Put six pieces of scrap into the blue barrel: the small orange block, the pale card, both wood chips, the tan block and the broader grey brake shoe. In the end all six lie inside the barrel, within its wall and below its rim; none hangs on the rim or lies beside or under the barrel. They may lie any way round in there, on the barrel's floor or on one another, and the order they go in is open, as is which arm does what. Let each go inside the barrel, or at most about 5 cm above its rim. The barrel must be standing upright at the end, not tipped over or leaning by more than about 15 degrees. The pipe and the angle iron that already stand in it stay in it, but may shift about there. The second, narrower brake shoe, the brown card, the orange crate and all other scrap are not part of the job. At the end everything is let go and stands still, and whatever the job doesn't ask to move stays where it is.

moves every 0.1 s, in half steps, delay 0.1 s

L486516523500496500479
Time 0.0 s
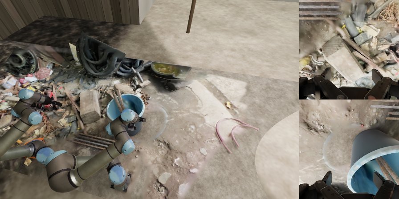C550 R477756408511588547402501521087 L301759449510589544403499525088

L469534544500492498479
L449556572495468493480
L441564581491446485500
L437570592487428482500
L435572592489428482500
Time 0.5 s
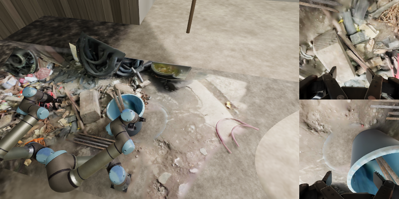C550 R477756408511588547402501521087 L290770463504591542400506496067

L437570592489428482500
L435570592489428482500
L435568592489426482500
L435570592489428482500
L437568592489428484500
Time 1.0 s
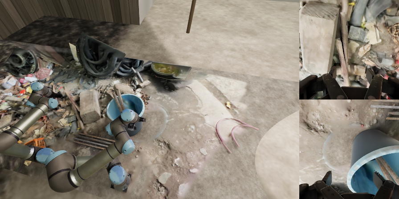C550 R477756408511588547402501521087 L276787484495594533421517441067

L437570592487428482500
L437570592489426482500
L435572592489426482500
L437572592489428484500
L436572590487428482500
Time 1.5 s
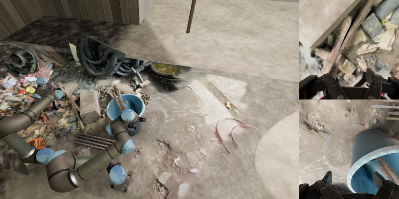C550 R477756408511588547402501521087 L261803505493598520468517407067

L440580585489428482500
L443586583489426482500
L451598571492446487500
L458602560495466493500
L474594537497490496500
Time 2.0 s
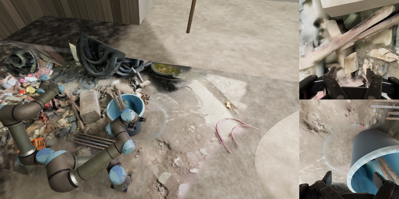C550 R477756408511588547402501521087 L249823522498599510516511402067

L486580523
L495560507
L496552503
L498530498
L500514500
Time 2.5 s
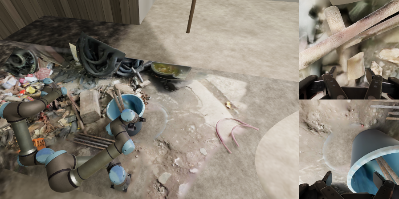C550 R477756408511588547402501521087 L247836525498599510518510402067

hold
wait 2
L499524492500496500500
L498546486500492500500
L497556484500490500500
L498546490500492502500
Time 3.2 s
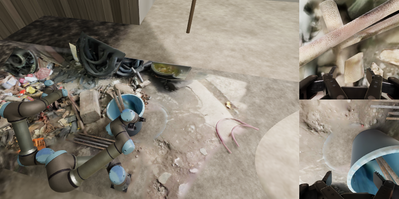C550 R477756408511588547402501521087 L247843523498599510522510403067

L499532494
L500522498
L500516500
L500514500
L500516498
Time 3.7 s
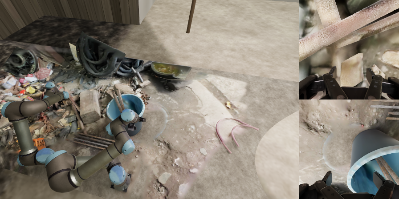C550 R477756408511588547402501521087 L247848523497599510523511403067

L500514498
L500516498
L500514500
L500516500
L500514500
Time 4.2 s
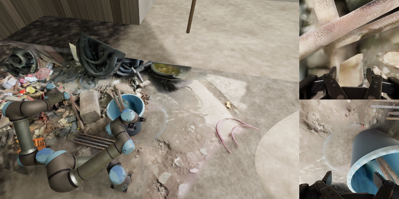C550 R477756408511588547402501521087 L247850523497599510523511403067

L500512500
L500508500
L500506500
L500506500
L500506498
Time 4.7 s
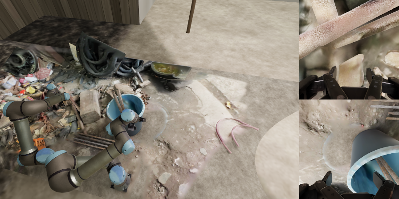C550 R477756408511588547402501521087 L247852523497599510523510403067

hold
hold
hold
L500500500500500500460
L500500500500498500460
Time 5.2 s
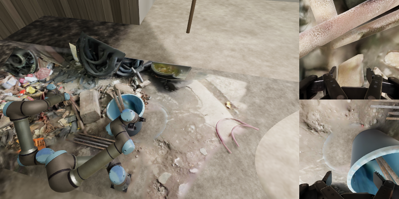C550 R477756408511588547402501521087 L247853523497599510523510403065

L500500500500498500460
L500500500500500500460
L500500500500500500460
L500500500500500500460
L500500500500500500460
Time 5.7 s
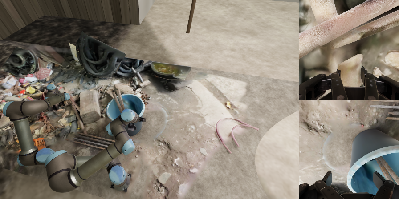C550 R477756408511588547402501521087 L247853523497599510524510403044

L500486500
L500472500
L500450498
L500436500
L505418495
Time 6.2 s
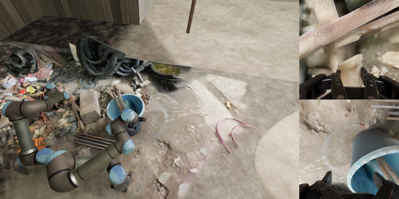C550 R477756408511588547402501521087 L247846522497600510523510403044

L511404494
L534384484
L551374477
L579378466502504498490
L594392459500510498490
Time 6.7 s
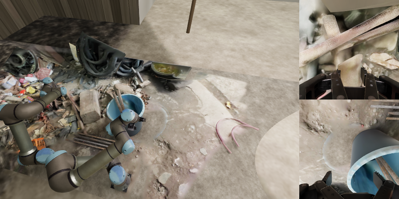C550 R477756408511588547402501521087 L255822518497599510523510403044

L615412452499516496490
L623426446500520498490
L630440443499520496490
L633444445499520496490
L633446445499520496490
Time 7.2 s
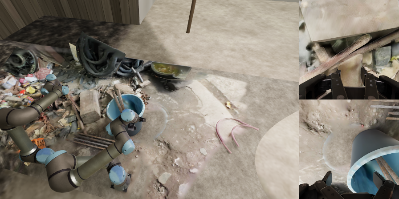C550 R477756408511588547402501521087 L283806506501600509509509401044

L633444445499522496490
L630444443499522496490
L630446443499520496490
L630446443499520496490
L633446445499520496490
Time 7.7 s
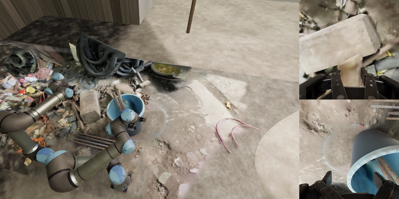C550 R477756408511588547402501521087 L313794493506600508492508401044

L633444445499522496490
L633444445501522496490
L633444445501522496490
L633444445501520496490
L633442445500520498490
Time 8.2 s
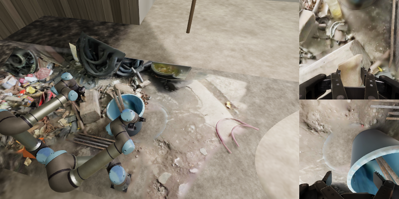C550 R477756408511588547402501521087 L344782481510599506475508404044

L632442443499520496490
L633444445499520496490
L633448445499520496490
L633448445500522498490
L633448445499522496490
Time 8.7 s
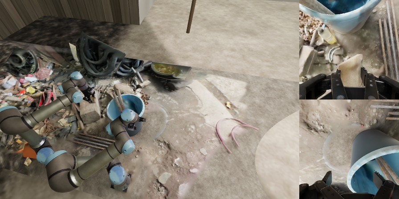C550 R477756408511588547402501521087 L374770468513599504460509409044

L635458444499522496490
L639466446499520496490
L641486445499520496490
L643500447497520496490
L640526452497520496490
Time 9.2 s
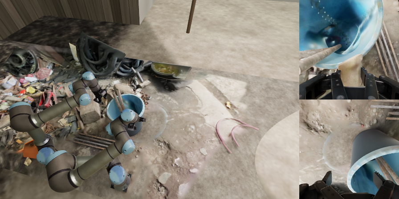C550 R477756408511588547402501521087 L405764456516599501445509417044

L639538456500520498490
L618552464500512498490
L600552471
L572546482
L560536484
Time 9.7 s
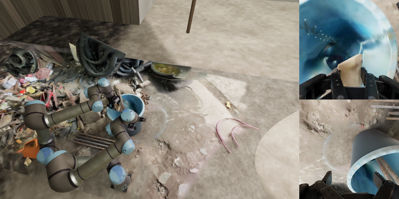C550 R477756408511588547402501521087 L431775448517599498438509422044

L541524491
L535520492
L518512497502500500526
L508510499500500500526
L500504500500500500526
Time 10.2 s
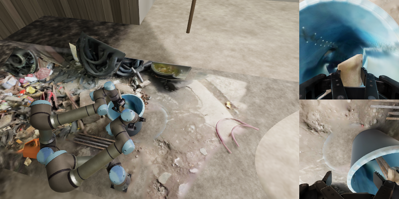C550 R477756408511588547402501521087 L437779446517599499438510422051

L500500500500500500519
L500500500500500500505
hold
hold
hold
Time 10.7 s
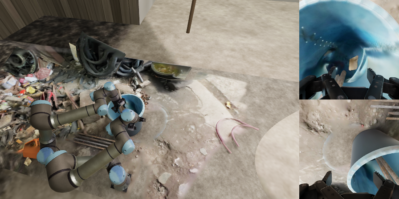C550 R477756408511588547402501521087 L437780446517599499438510422070

hold
L473484509500498500475
L446468515500498500475
L405450526500496500477
L388444532500494502494
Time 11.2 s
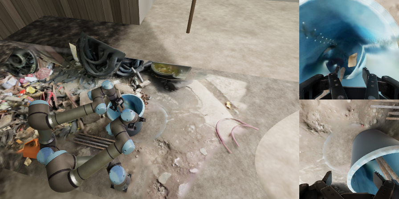C550 R477756408511588547402501521087 L429775448517599499439509421045

L364452538500488502500
L358462539501486504500
L349484542501484504500
L351498544501484504500
L349520542499484504500
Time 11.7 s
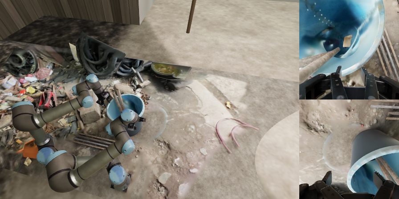C550 R477756408511588547402501521087 L397769458514599501448508415045

L353530542500484502500
L355542541500484502500
L359546541500484502500
L359548541499484504500
L359548541499486504500
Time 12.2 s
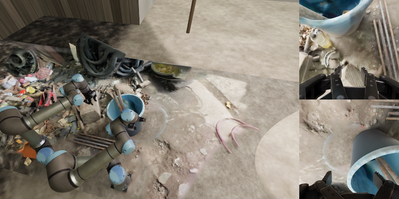C550 R477756408511588547402501521087 L364778467511599501459506409045

L357550541501484504500
L357550541501484504500
L357550539501484504500
L359548541501486504500
L359550541501484504500
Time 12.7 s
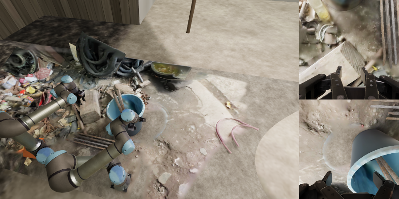C550 R477756408511588547402501521087 L331790476508600503470505405045

L359550541501484504500
L357554541499484504500
L357552541499486504500
L357552541499484504500
L358552539501484504500
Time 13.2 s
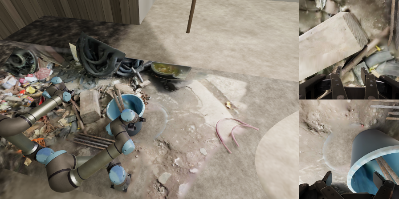C550 R477756408511588547402501521087 L299801486504600503482504402045

L359554541501484504500
L359554541501484504500
L357552541499484504500
L359552541499484504500
L361560542500490502500
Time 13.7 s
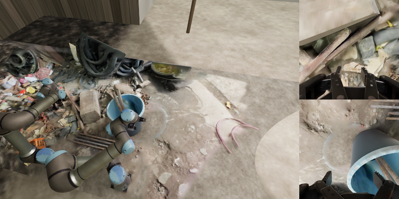C550 R477756408511588547402501521087 L266814495501600503495503400045

L365568541500494502500
L384580534
L403590529
L440588518
L466580512
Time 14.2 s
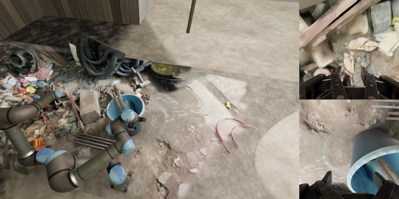C550 R477756408511588547402501521087 L241832502500600503498503400045

L492562503
L498552498
L502526500
L500512500
hold
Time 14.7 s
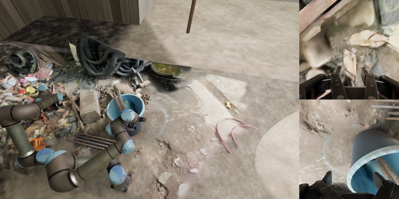C550 R477756408511588547402501521087 L240842502500600503498503400045

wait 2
L500524502498500502500
L501550504495498507500
L501564504495498509500
L501560504495498509500
L500540502
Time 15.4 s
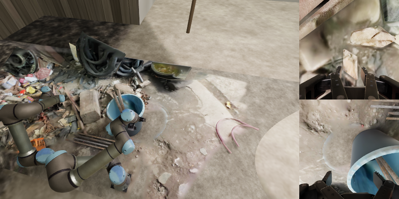C550 R477756408511588547402501521087 L240851503495600501498501400045

L500526500
L500516498
L500516498
L500514500
L500514500
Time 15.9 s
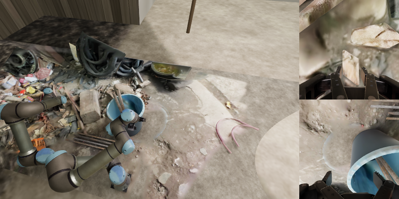C550 R477756408511588547402501521087 L240856503494600500499500400045

L500514500
L500514498
L500514498
L500514498
L500512500
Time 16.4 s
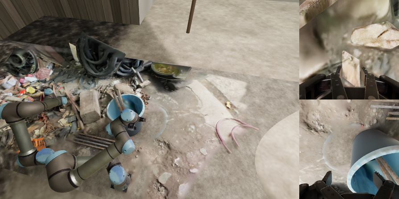C550 R477756408511588547402501521087 L240859503494600500499500400045

L500508500
L500506498
L500506498
L500504498
hold
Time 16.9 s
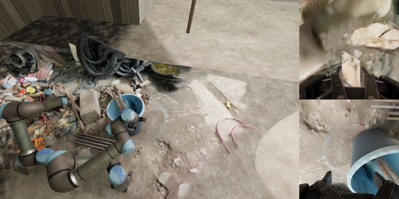C550 R477756408511588547402501521087 L240860503494600500499500400045

hold
hold
L500502500500498500460
L500502500500498500460
L500500500500498500460
L500500500500500500470
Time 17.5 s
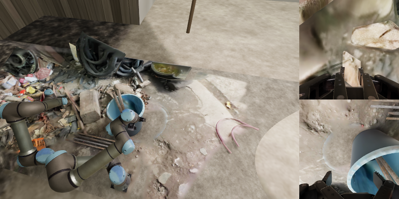C550 R477756408511588547402501521087 L240860503494600500499500400030

L500500500500500500470
L500500500500500500470
L500486500
L500472500
L500448500
L500436502
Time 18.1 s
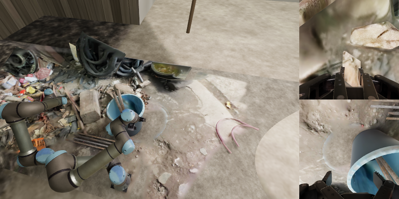C550 R477756408511588547402501521087 L240857503494600500499499400030

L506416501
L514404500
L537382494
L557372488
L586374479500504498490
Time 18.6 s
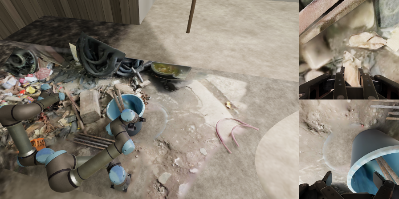C550 R477756408511588547402501521087 L246834501494600499499499400022

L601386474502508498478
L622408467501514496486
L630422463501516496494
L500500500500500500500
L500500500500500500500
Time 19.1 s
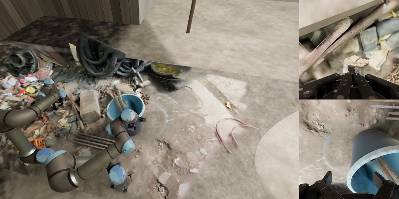C550 R477756408511588547402501521087 L269815495497600500491500400000

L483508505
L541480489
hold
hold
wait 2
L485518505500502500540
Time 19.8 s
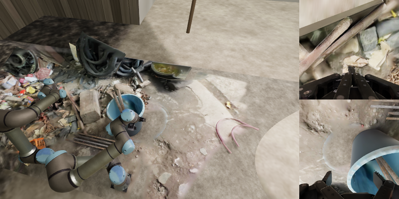C550 R477756408511588547402501521087 L266817496496600500492500400000

L467538508500504498540
L445568511499508496540
L437580511499510496529
L437584511499512496516
L441578510499512496500
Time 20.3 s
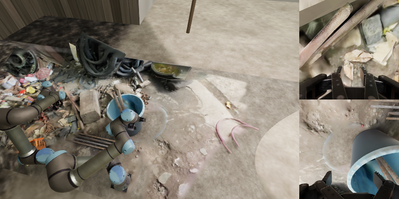C550 R477756408511588547402501521087 L255830498498600500486500401045

L451564508499508496500
L459552507
L471538507
L475532506
L487518504
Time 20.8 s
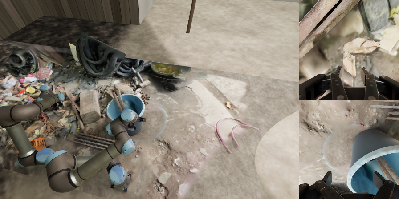C550 R477756408511588547402501521087 L246841500500600500483500401045

L494508501
hold
hold
L501526504500496500500
L501552506500490500500
L501566504500488500500
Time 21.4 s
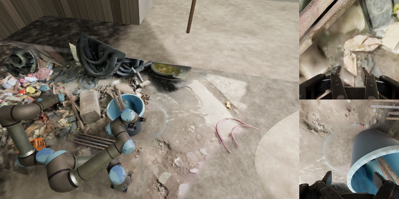C550 R477756408511588547402501521087 L245846501500600500485500401045

L502558502500490500500
L502540500
L502526500
L500518500
L500516500
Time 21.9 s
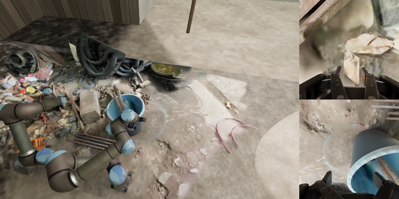C550 R477756408511588547402501521087 L246855501500600501490501401045

L500516500
L500516498
L500518498
L500516498
L500514498
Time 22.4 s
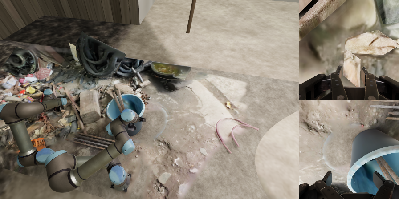C550 R477756408511588547402501521087 L246858501500600501490501401045

L500514498
L500512498
L500510500
L500508500
L500508498
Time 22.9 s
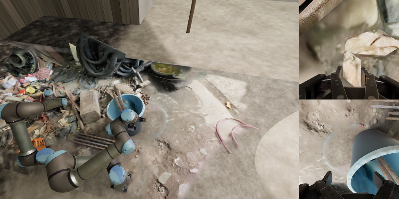C550 R477756408511588547402501521087 L246860501500600500490500401045

L500504498
hold
hold
hold
L500502500498498500460
L500502500498498500460
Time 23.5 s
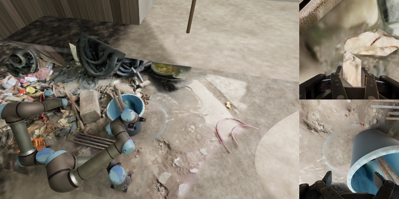C550 R477756408511588547402501521087 L246860501500600500490500401044

L500502500500498500460
L500500502500500500470
L502500500500500500470
L502500500500500500470
hold
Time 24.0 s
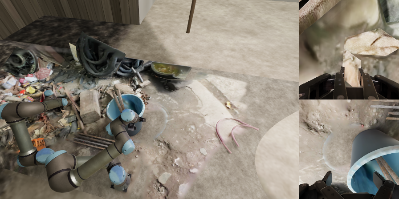C550 R477756408511588547402501521087 L245860501500600500490500400030

L500486500
L500472500
L500450500
L500438502
L506418501
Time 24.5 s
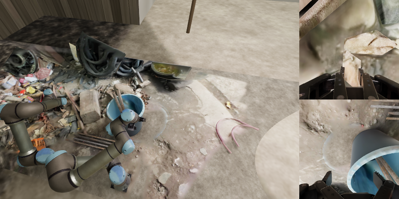C550 R477756408511588547402501521087 L246854500500600500490500400030

L510406500
L532384495
L549374490
L580376480500504500490
L595386475502508498490
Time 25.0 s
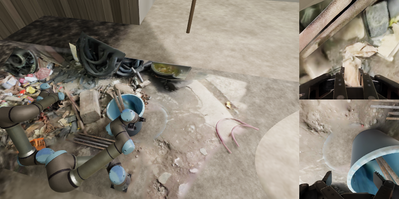C550 R477756408511588547402501521087 L254829498500600500490500401030

L616406468502512498490
L624420464501514496490
L631432461501516496490
L633436461501516496490
L635438460501516496490
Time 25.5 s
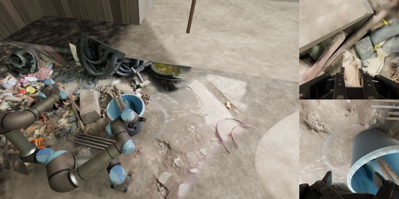C550 R477756408511588547402501521087 L282811491503600501478502402030

L635440460501516496490
L633438461501516496490
L633440461501516496490
L634438463501516496490
L636436462501516496490
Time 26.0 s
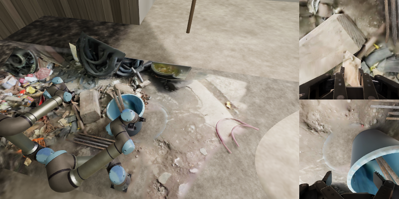C550 R477756408511588547402501521087 L313798482506600501466503406030

L636436462501516496490
L635436460501516496490
L633438461501516496490
L635436460501516496490
L634438463501516496490
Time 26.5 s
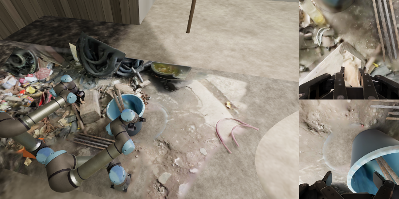C550 R477756408511588547402501521087 L343785473510600501454505411030

L636438462501516496490
L634440463502516498490
L635440460501516496490
L635440460501516496490
L635442460499516496490
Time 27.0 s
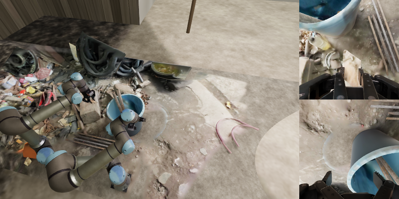C550 R477756408511588547402501521087 L374771464513599501443508418030

L637450460502516498490
L639460460501516496490
L643482459501516496490
L645496461499516496490
L643522459500516498490
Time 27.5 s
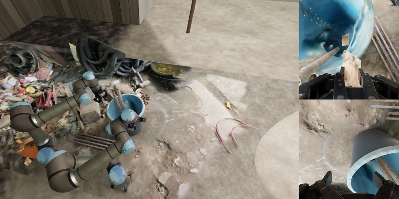C550 R477756408511588547402501521087 L406764455516599499433510426030

L640536462501514496490
L618550465502508498490
L601552472
L572544482
L558536486
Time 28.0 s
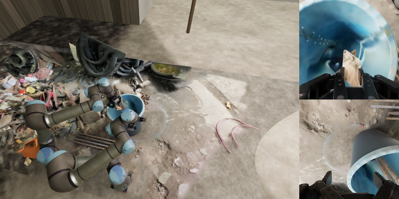C550 R477756408511588547402501521087 L432774448517599499429512431030

L539526489
L533522490
L517514495500500500526
L508510499500500500526
L502504502500500500526
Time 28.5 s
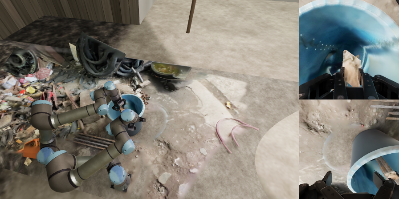C550 R477756408511588547402501521087 L438778446517598499429512431039

L500502500500500500517
hold
hold
hold
hold
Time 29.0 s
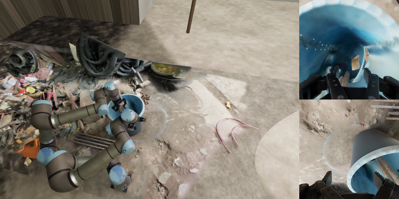C550 R477756408511588547402501521087 L439779447517598499429512431056

hold
hold
L473484507
L446470515
L405456526500504502500
L387454530501508504500
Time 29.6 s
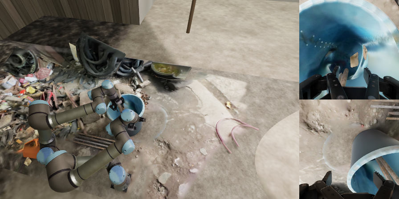C550 R477756408511588547402501521087 L430774449517598499428512431056

L366460535501512506500
L358470537501514506500
L353490540503514506500
L352504538503516506500
L354526537503516506500
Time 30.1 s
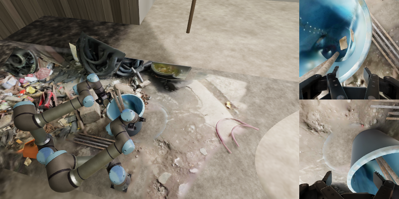C550 R477756408511588547402501521087 L398769457513599499421510439056

L355538539501516506500
L358550539501514506500
L360554538503514506500
L362558538503516506500
L360558538503516506500
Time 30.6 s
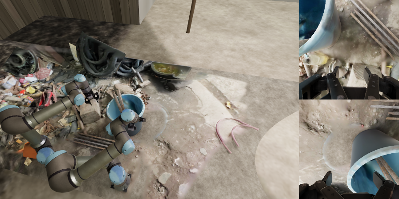C550 R477756408511588547402501521087 L363780467508600500413507451056

L360558538503516506500
L360558536503514506500
L360558536503514506500
L360558538501514508500
L362558538501516508500
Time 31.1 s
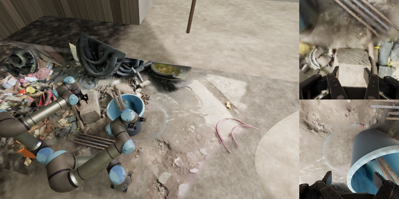C550 R477756408511588547402501521087 L334792474504600501408504460056

L362560538501516506500
L362562536503516506500
L360562536503514506500
L360562538503516506500
L360562538501516506500
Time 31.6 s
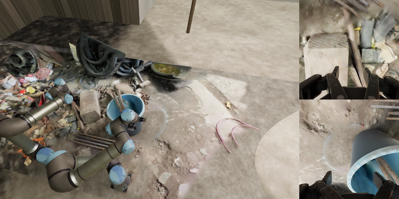C550 R477756408511588547402501521087 L303805483500600503404500472056

L360562536501516506500
L362562536501514508500
L366572535501510506500
L370580535501508504500
L389592527
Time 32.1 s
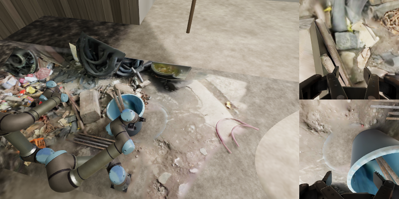C550 R477756408511588547402501521087 L269821492496600505402496482056

L406598522
L445594513
L469584507
L492566501
L496554499
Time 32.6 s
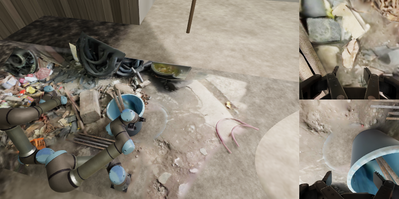C550 R477756408511588547402501521087 L259838495495600505402496483056

L500530498
L500516498
L500504498
L500504498
L500504498
L500504498
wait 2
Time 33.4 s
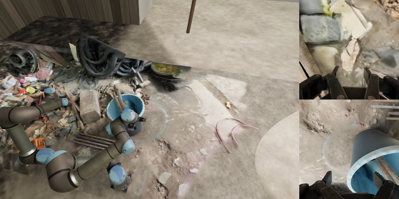C550 R477756408511588547402501521087 L259842495495600505402496483056

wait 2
L500526500
L498550500
L498564500
L498556500
L500538500
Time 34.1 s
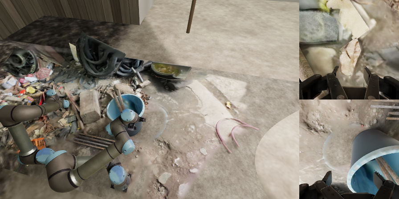C550 R477756408511588547402501521087 L259851495495600505402496483056

L500524500
L500514500
L500514500
L500514500
L500514500
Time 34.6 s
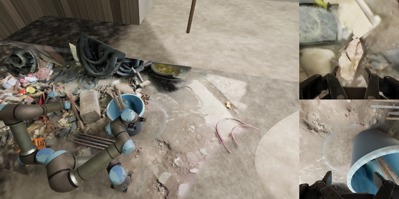C550 R477756408511588547402501521087 L259856495495600505402496483056

L500514500
L500514500
L500512500
L500512500
L500510500
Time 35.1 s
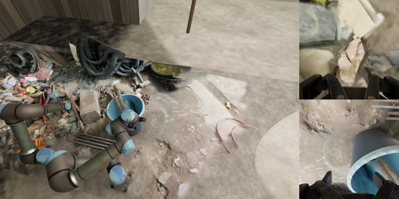C550 R477756408511588547402501521087 L259859495495600505402496483056

L500508500
L500506500
L500504500
hold
hold
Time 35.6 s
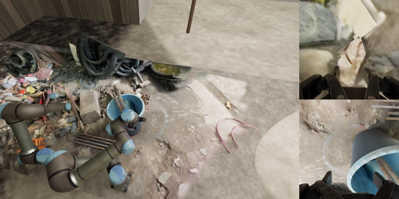C550 R477756408511588547402501521087 L259860495495600505402496483056

hold
hold
L500500500500498500460
L500500500500498500460
L500500500500498500460
L500500500500500500463
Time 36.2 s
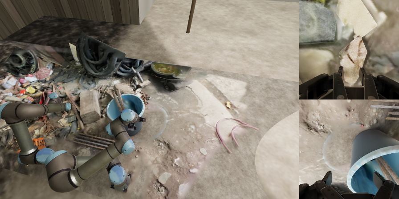C550 R477756408511588547402501521087 L259860495495600505402496482036

L500500500500500500464
L500500500500500500464
L500486500
L500472500
L500450500
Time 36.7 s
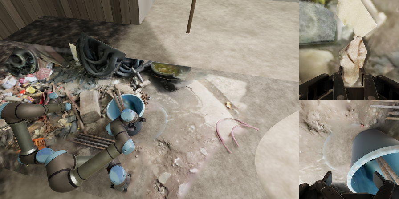C550 R477756408511588547402501521087 L259858494495600504402496482036

L500438502
L506418501
L512406500
L534384494
L551374487
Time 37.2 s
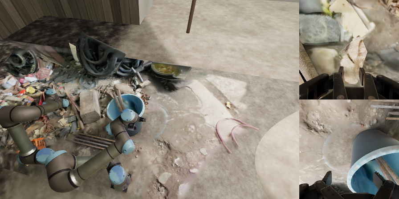C550 R477756408511588547402501521087 L261841494496600504402496482036

L580374480500500498490
L595384475
L615402472499500496490
L622412469501498494490
L630424467501498494490
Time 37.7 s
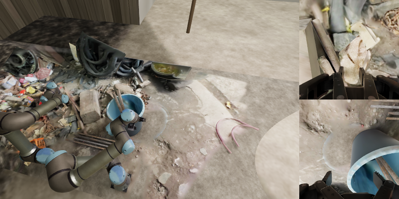C550 R477756408511588547402501521087 L283817488498600503402498482036

L634428467501498494490
L634432467499498494490
L634432467499498494490
L634432465499498494490
L636432464
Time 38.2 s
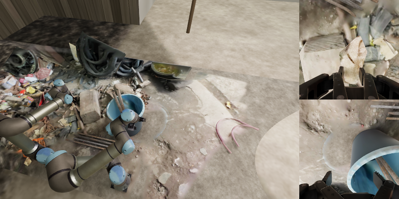C550 R477756408511588547402501521087 L313802480502600502402502480036

L634432465499498494490
L634430467499500494490
L634432465499498492490
L636432464501500494490
L636432462499498494490
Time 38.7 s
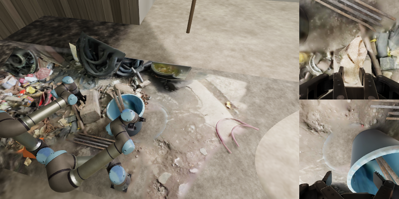C550 R477756408511588547402501521087 L344787472506600501402506479036

L634430465499498494490
L634434465499498494490
L634436465499498494490
L636436464
L636434464499498494490
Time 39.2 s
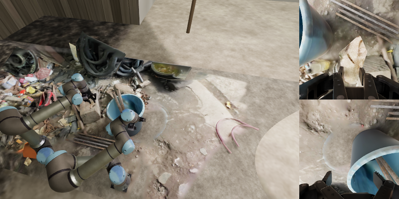C550 R477756408511588547402501521087 L377771463511599500403510477036

L638444462499500494490
L640454462499498492490
L643478461
L645492461499498494490
L643520461
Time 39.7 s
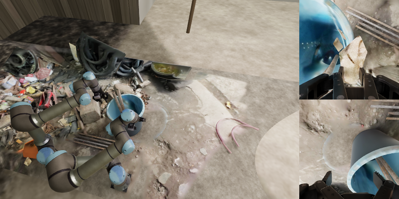C550 R477756408511588547402501521087 L406764455514599499404514476036

L642534461499498494490
L622548467
L603548472
L574544479
L558536484
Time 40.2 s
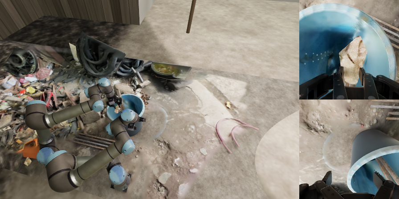C550 R477756408511588547402501521087 L432774448517599499404516476036

L541526489
L533520492
L520512497500500498526
L510508498500500498526
L502502500500500500526
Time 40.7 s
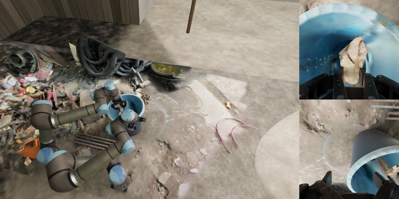C550 R477756408511588547402501521087 L439779446517598499404517476044

L500502500500500500518
hold
hold
hold
hold
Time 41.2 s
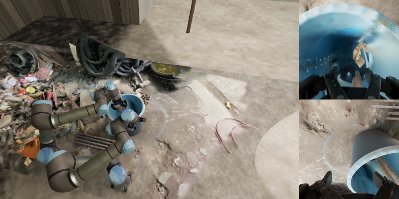C550 R477756408511588547402501521087 L439779446517598499404516476062

hold
hold
L470482503
L442468506
L400454511500496502500
L383450514499492504500
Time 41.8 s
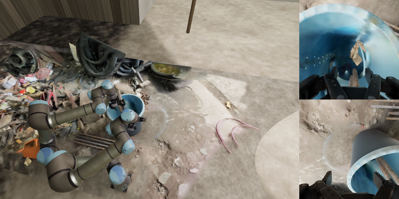C550 R477756408511588547402501521087 L430775447517598499405516475062

L361458518497488509500
L353468519497486509500
L345490519497484509500
L343504519497484509500
L347526518497486509500
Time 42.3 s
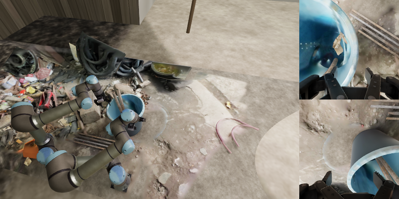C550 R477756408511588547402501521087 L397769451511599498407510464062

L351538518497486509500
L353552517497486509500
L355556519497484509500
L357560519497484509500
L357558519497484507500
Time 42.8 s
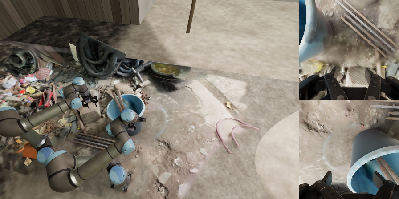C550 R477756408511588547402501521087 L363780456505600497412503453062

L355558517497486507500
L355558517497486509500
L355558517497486509500
L357560519497484509500
L357560519497484509500
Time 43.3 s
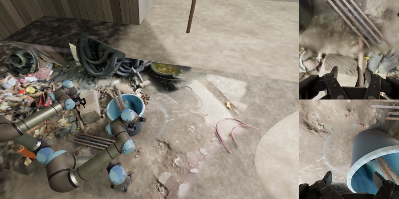C550 R477756408511588547402501521087 L330793460499600495418496443062

L357560519497484509500
L355558517495486509500
L355560517495486509500
L357562517495486509500
L357564517497484509500
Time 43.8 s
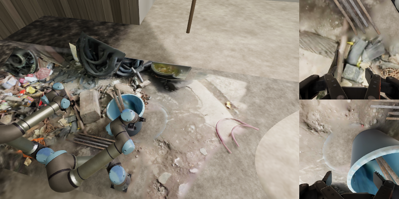C550 R477756408511588547402501521087 L297807464493599492425489434062

L361570516497488507500
L365578515499490504500
L385590514
L402598511
L442594506
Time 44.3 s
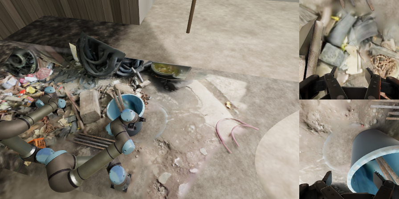C550 R477756408511588547402501521087 L269825467491599491431487429062

L466584504
L490564502
L494552499
L500528498
L500514498
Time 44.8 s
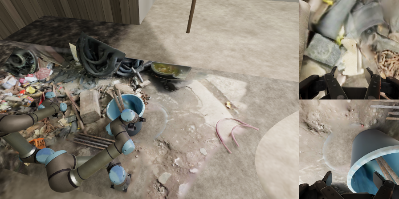C550 R477756408511588547402501521087 L265839467491599490431487429062

hold
hold
L498526498
L497550496
L495562495
L495556495
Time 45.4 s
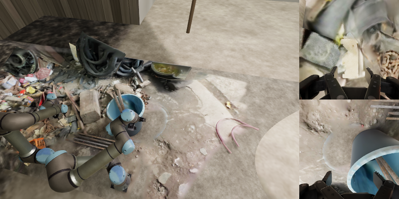C550 R477756408511588547402501521087 L265846467491599490431487429062

L497538496
L500526498
L500514500
L500514500
L500514500
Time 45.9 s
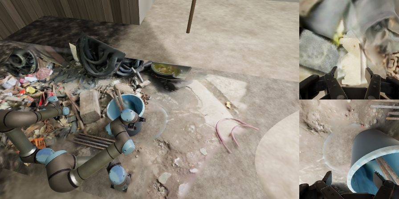C550 R477756408511588547402501521087 L264852467491599490431487429062

L500514500
L500514500
L500514500
L500514500
L500512500
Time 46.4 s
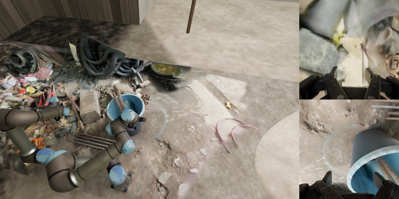C550 R477756408511588547402501521087 L264855467491599490431487429062

L500510498
L500508498
L500506500
L500504500
hold
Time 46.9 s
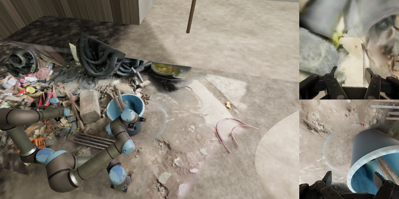C550 R477756408511588547402501521087 L264857467491599490431487429062

hold
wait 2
L500502500500500500460
L500502500500498500460
L500500500500498500460
L500500500500500500460
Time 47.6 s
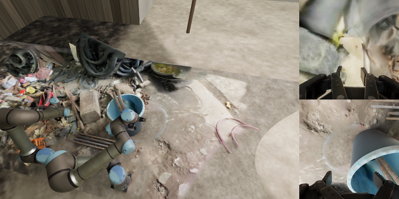C550 R477756408511588547402501521087 L264857467491599490431487429042

L500500500500500500460
L500500500500500500460
L500484502500500500460
L500470502
L503450506
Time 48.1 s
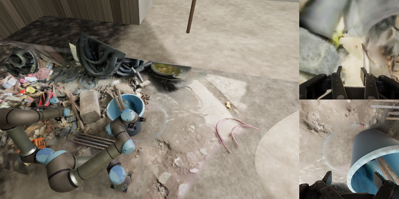C550 R477756408511588547402501521087 L264855466491599490431486429042

L503442506
L509420507
L515406506
L537384504
L557374500
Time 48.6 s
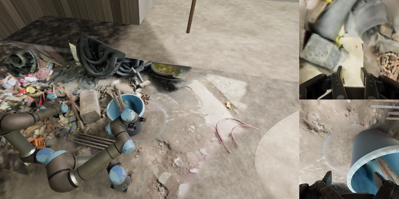C550 R477756408511588547402501521087 L267837467491599490431486429042

L584376496502502498490
L600386493503504495490
L620404489503506493490
L628414488503508491490
L635426485503508491490
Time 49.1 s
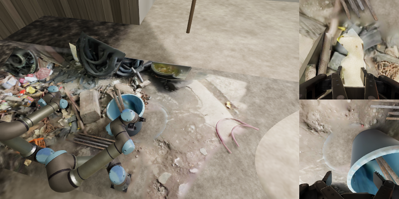C550 R477756408511588547402501521087 L290813465494599491428489432042

L635428483503508491490
L639430482505508493490
L639430484503508493490
L639430484505508493490
L637430484503508491490
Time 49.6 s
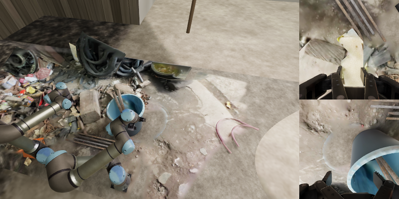C550 R477756408511588547402501521087 L321797461499600494423495436042

L637432482503508491490
L637432482503508491490
L639434482503508491490
L639434482503508491490
L639432482503508493490
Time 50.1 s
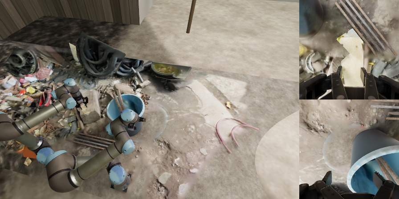C550 R477756408511588547402501521087 L353782457505600496419502441042

L639434482503506493490
L639434482503508493490
L637434482503508491490
L641442482503508491490
L645452481503506491490
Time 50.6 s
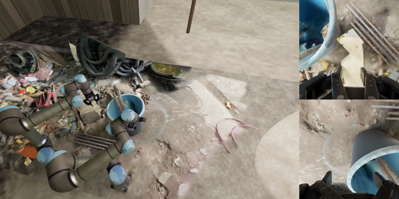C550 R477756408511588547402501521087 L384767453511599498416508446042

L651474480503508493490
L651490480503508493490
L649518482503508493490
L647534483503508491490
L627548484501506494490
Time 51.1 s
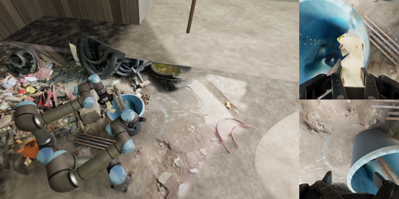C550 R477756408511588547402501521087 L418767449516599499413514452042

L607550486
L578546491
L561538491
L544528495
L536522496
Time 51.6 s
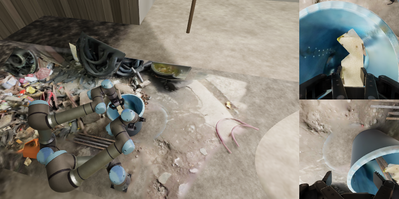C550 R477756408511588547402501521087 L436776446517598499413515453042

L520514499500500500526
L510510500500500500526
L502504500500500500526
L502504500500500500518
L500502500500500500505
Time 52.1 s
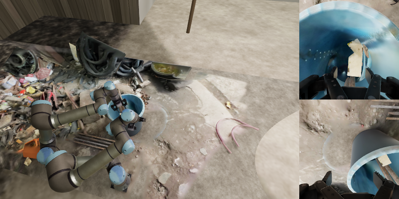C550 R477756408511588547402501521087 L438778446517598499413515453068

hold
hold
hold
hold
L473486495500500500480
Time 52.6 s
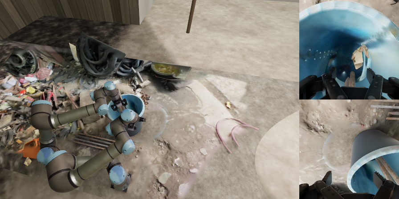C550 R477756408511588547402501521087 L438778446517598499413515453068

L444472491500500500480
L402454484500498500481
L382446484500496500500
L360450479500492502500
L352458479501488504500
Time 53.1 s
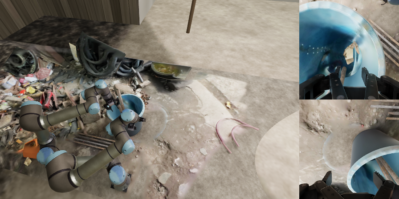C550 R477756408511588547402501521087 L418770443517599499414514451048

L346476476499486504500
L346488476498488502500
L346506476498488502500
L346514476500488502500
L346524478499488504500
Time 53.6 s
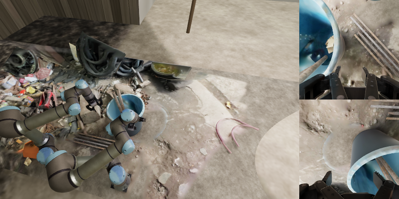C550 R477756408511588547402501521087 L383769438514599500419511442048

L346530478499488504500
L348534477499488504500
L348534476500488502500
L348532477500488502500
L348532477500488502500
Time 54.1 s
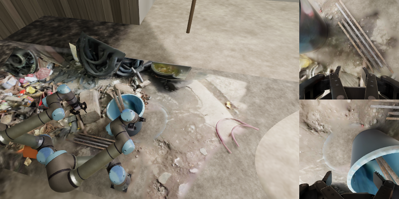C550 R477756408511588547402501521087 L348776433512599501425509435048

L348534477499488504500
L348534476499488504500
L348534476499488504500
L350534475500488502500
L350534477500488502500
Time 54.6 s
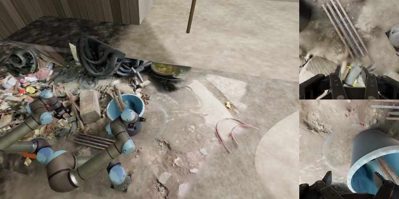C550 R477756408511588547402501521087 L313784427509600501431507428048

L348534476498488502500
L348534476499488504500
L350534475499488504500
L350534477501488504500
L350534477498488502500
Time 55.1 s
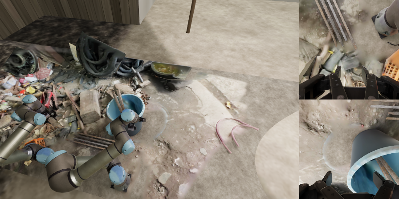C550 R477756408511588547402501521087 L279792422506600501438505422048

L348536476498488502500
L348536476498488502500
L348536476501488504500
L350536477499488504500
L350536477499488504500
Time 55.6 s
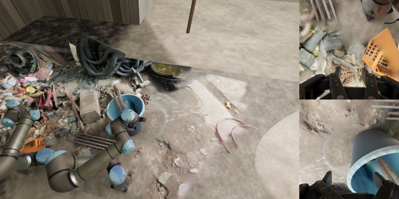C550 R477756408511588547402501521087 L244800417503600501446503416048

L350534477499488504500
L348532477501488504500
L348532477499488504500
L348534477498490502500
L350536477498492502500
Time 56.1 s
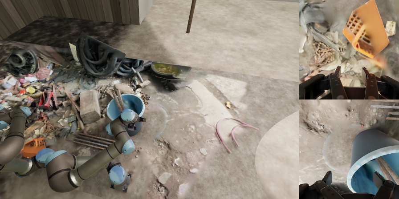C550 R477756408511588547402501521087 L210808411501600500454500411048

L352544477
L354550476
L373568479
L390580484
L434582491
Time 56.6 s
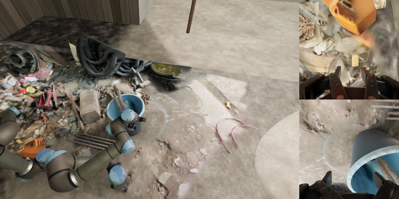C550 R477756408511588547402501521087 L179822407500600500455500410048

L461576495
L489560498
L495552497
L500526500
L500512500
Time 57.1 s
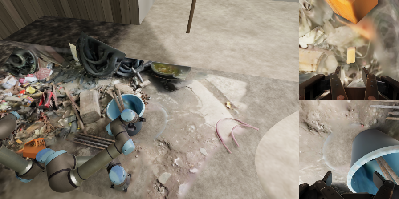C550 R477756408511588547402501521087 L175835406500600500455500410048

hold
hold
L507522495
L516546489
L522564488500502500500
L519564491
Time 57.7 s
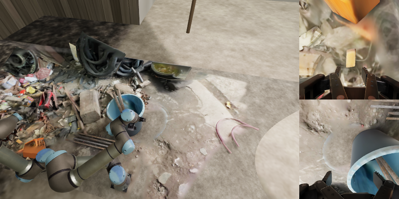C550 R477756408511588547402501521087 L177842405500600500455500411048

L511546494
L508530497
L504516499
L502516500
L502514498
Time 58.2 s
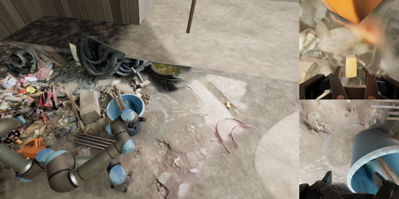C550 R477756408511588547402501521087 L178849404500600500455500411048

L502514498
L502514500
L500514500
L500514500
L500514500
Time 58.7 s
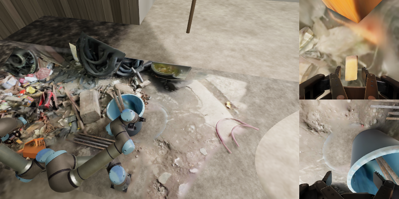C550 R477756408511588547402501521087 L179852404500600500455500411048

L500514500
L500512500
L502508500
hold
hold
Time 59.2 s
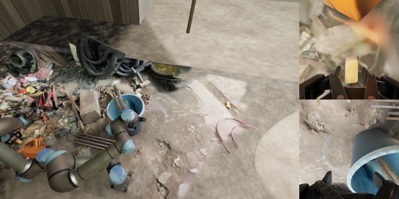C550 R477756408511588547402501521087 L179854404500600500455500411048

hold
L500500500500500500460
L500500500500500500460
L500500500500500500460
L500500500500500500471
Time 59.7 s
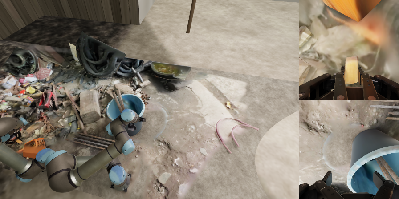C550 R477756408511588547402501521087 L179854404500600500455500411021

L500500500500500500480
L500500500500500500480
L500486500500500500480
L500472500
L498450500
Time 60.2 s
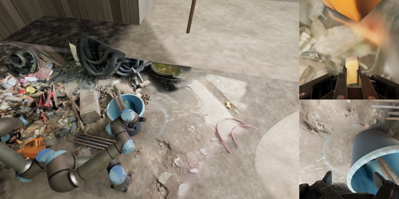C550 R477756408511588547402501521087 L179852403500600499455500411021

L498440500
L502420502
L509406503
L534386508
L557376511
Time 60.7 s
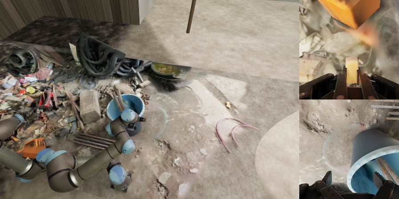C550 R477756408511588547402501521087 L181835404500600499455500411021

L590384517
L607398518
L628426523502504498490
L636440521502508498490
L644454524501510496490
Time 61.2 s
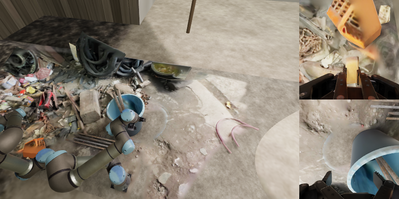C550 R477756408511588547402501521087 L206814408501600500453501412021

L644454522502510498490
L644456524501508496490
L644458524502508498490
L646458524499508496490
L646458522500510498490
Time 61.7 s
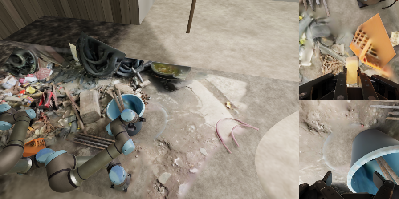C550 R477756408511588547402501521087 L239804414503600501447502415021

L644458522501510496490
L644458524502510498490
L644458522501508496490
L646456524502508498490
L644456524501508496490
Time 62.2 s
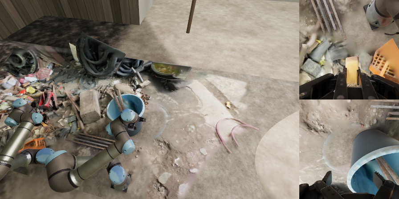C550 R477756408511588547402501521087 L272794419506600501441504419021

L644456524501510496490
L644456522501510496490
L646456522502510498490
L646458524500510498490
L644458524499510496490
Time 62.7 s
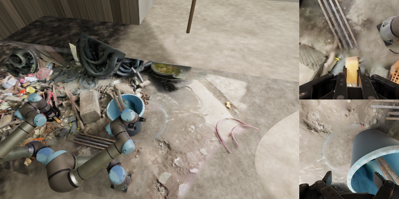C550 R477756408511588547402501521087 L305785424509600501435506424021

L644458524501508496490
L644456524501508496490
L644456524502508498490
L644456524499510496490
L646458524501510496490
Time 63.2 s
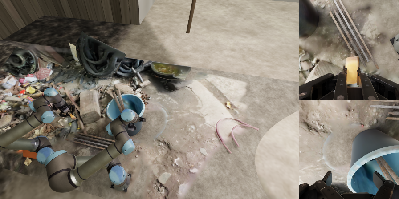C550 R477756408511588547402501521087 L338775430511599500430508429021

L646458526501510496490
L646458524502508498490
L644456524502508498490
L644458524501508496490
L644460524499510496490
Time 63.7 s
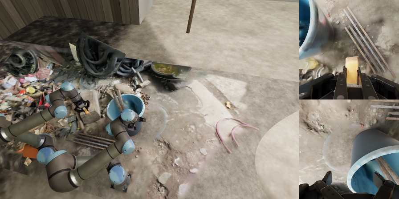C550 R477756408511588547402501521087 L371766435514599500425511434021

L646468526499510496490
L648478523500510498490
L648498523502508498490
L650510525501508496490
L646530526501508496490
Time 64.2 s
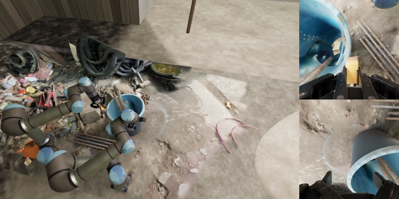C550 R477756408511588547402501521087 L405763441516599500421513440021

L642542524500506498490
L621552518
L602552517
L575546511
L561538512
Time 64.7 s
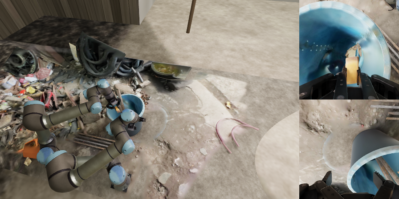C550 R477756408511588547402501521087 L432774445517599499420513442021

L542526507
L534520506
L519512503500500498526
L509510503502500498526
L502504500500500500526
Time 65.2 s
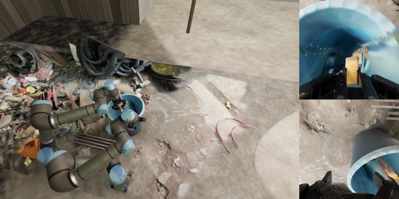C550 R477756408511588547402501521087 L438779446518598499420514442031

L498500500500500500516
L500496500
hold
hold
hold
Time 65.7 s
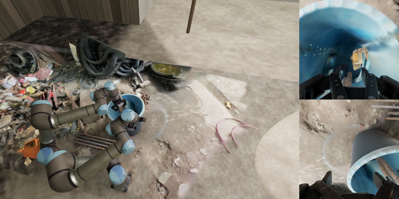C550 R477756408511588547402501521087 L438779446518598499420514442047

hold
L471482507500500500510
L444468516500500500510
L407454528500502500510
L393452537
L375460554
L371470565
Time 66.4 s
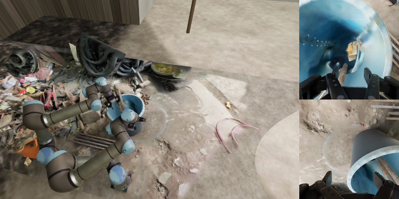C550 R477756408511588547402501521087 L419770453518598499419514443058

L374494583
L379506590502502500500
L392530602
L398540605
L410556611500502500500
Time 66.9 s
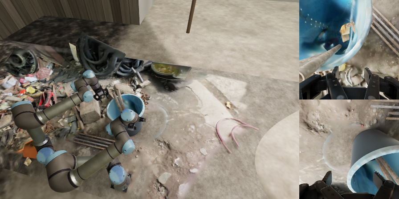C550 R477756408511588547402501521087 L392772474518598500419515444058

L413564610
L425580606
L432588603
L451612590
L465626579498502502500
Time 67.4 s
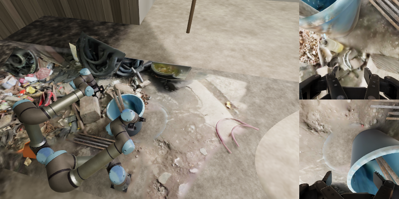C550 R477756408511588547402501521087 L375789498518598500418515444058

L491644556
L507648543
L522646525
L527636516
L526610508
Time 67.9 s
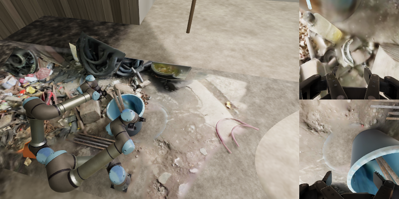C550 R477756408511588547402501521087 L377821507518598499418514445058

L521588504
L515562504
L513554502
L506530501
L504516499
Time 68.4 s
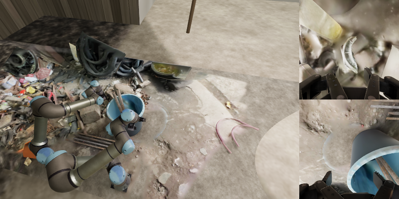C550 R477756408511588547402501521087 L380835508517598499418514445058

L500504498
L500504498
L500504498
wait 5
L513520492
L524538486500498500500
L529554481500496500500
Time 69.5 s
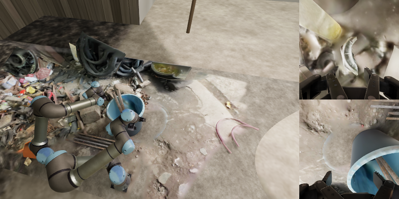C550 R477756408511588547402501521087 L382839507517598499418514445058

L525554481
L516542487
L511530492
L504518499
L504516497
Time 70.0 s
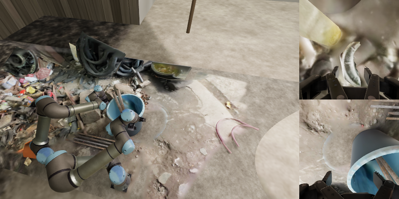C550 R477756408511588547402501521087 L386848504517598499419514444058

L502512500
L502512498
L500512500
L500512500
L500512500
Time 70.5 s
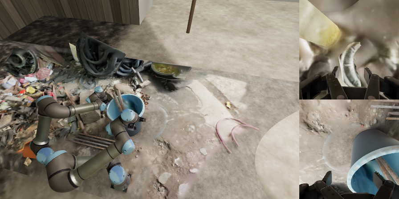C550 R477756408511588547402501521087 L386850504517598499419514444058

L500512500
L500510500
L500510500
L500508500
L500506500
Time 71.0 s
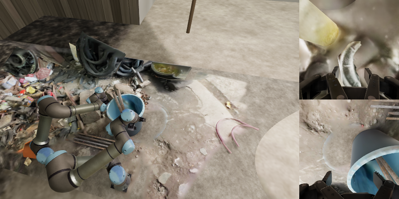C550 R477756408511588547402501521087 L386853504517598499419514444058

L500504500
hold
hold
hold
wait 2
L500500500500498500460
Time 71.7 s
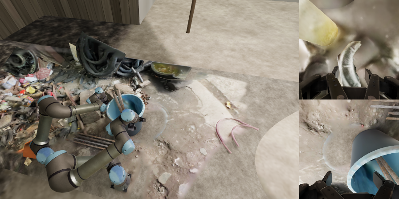C550 R477756408511588547402501521087 L386853504517598499419514444058

L500502500500498500460
L500500500500498500460
L500500498500500500461
L500496500500500500461
L500496500500500500461
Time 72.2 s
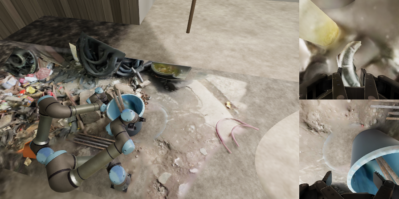C550 R477756408511588547402501521087 L387853504518598500419514443040

hold
hold
hold
hold
hold
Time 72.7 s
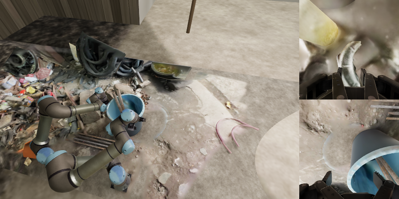C550 R477756408511588547402501521087 L386853504517598499419514443040

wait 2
L496484503
L490470504
L485452507
L483442507
L479420506
L474404504
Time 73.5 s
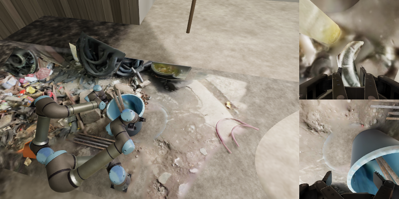C550 R477756408511588547402501521087 L383842505517599499419514443040

L467376500
L465360496
L463348488
L465348486
L468348477500502500490
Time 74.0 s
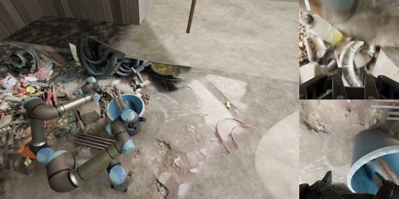C550 R477756408511588547402501521087 L376811504517599499419514443040

L471346475502504500490
L489352457502508500490
L505356444502508500490
L535372423500508500490
L552386412502508500490
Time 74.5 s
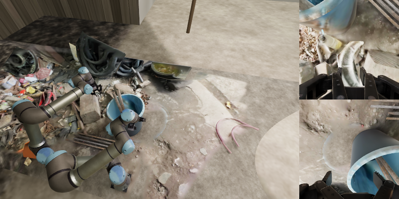C550 R477756408511588547402501521087 L374777493517598499416514447040

L576412398502508500490
L587430392502508500490
L603452389500508500490
L607464392500508500490
L618486398500508500490
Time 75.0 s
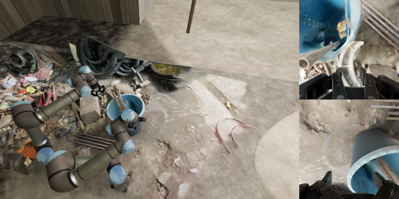C550 R477756408511588547402501521087 L395762469517598499413515453040

L624502406502508500490
L630526419502508500490
L632544429502508500490
L621558447500506500490
L609562459500506500490
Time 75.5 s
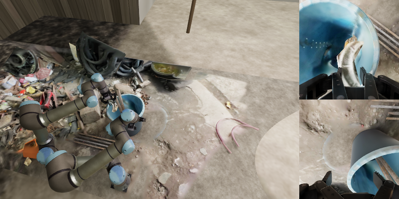C550 R477756408511588547402501521087 L423767451518598499410516459040

L581554476
L564546483
L543534491
L537528492
L519520495500500500526
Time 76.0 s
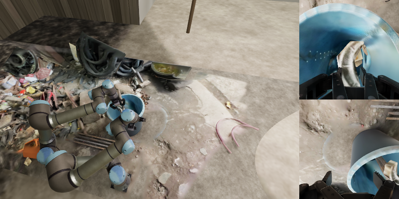C550 R477756408511588547402501521087 L437776447518598499410516460040

L510516498500500500526
L500510500500500500526
L500504500500500500518
L500504500500500502505
hold
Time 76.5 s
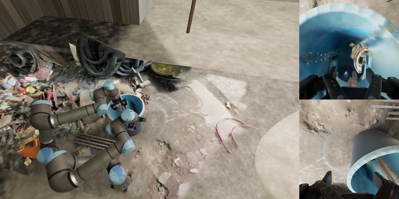C550 R477756408511588547402501521087 L438777446518598499410516460066

hold
L500506500
L500504500
hold
hold
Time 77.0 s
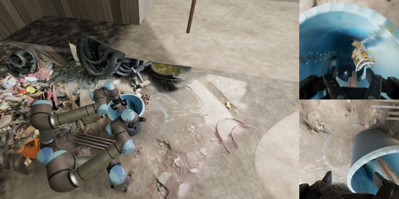C550 R477756408511588547402501521087 L438778446517598499410516460066

hold
L499474496500500500522
L498446490500500500522
L498424486500500500521
L498420486500500498507
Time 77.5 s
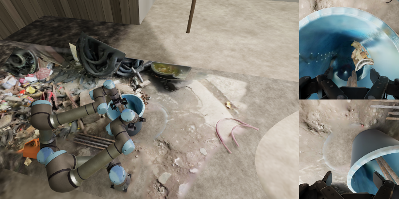C550 R477756408511588547402501521087 L438771445517599499410515460088

L498432490
L499444492
L497468494
L497484496
hold
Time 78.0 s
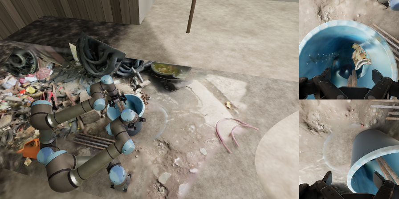C550 R477756408511588547402501521087 L438761444518598499410516460088

hold
hold
hold
hold
hold
hold
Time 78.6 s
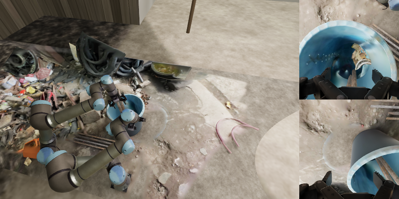C550 R477756408511588547402501521087 L438760443518598499410516460088

hold
hold
hold
hold
hold
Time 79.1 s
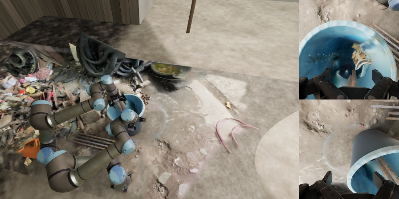C550 R477756408511588547402501521087 L438760443518598499410516460088

hold
hold
hold
hold
hold
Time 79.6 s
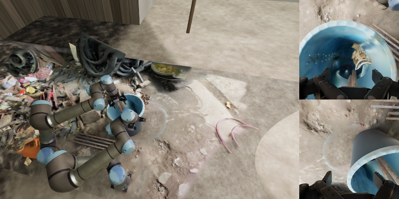C550 R477756408511588547402501521087 L438760443518598499410516460088

done
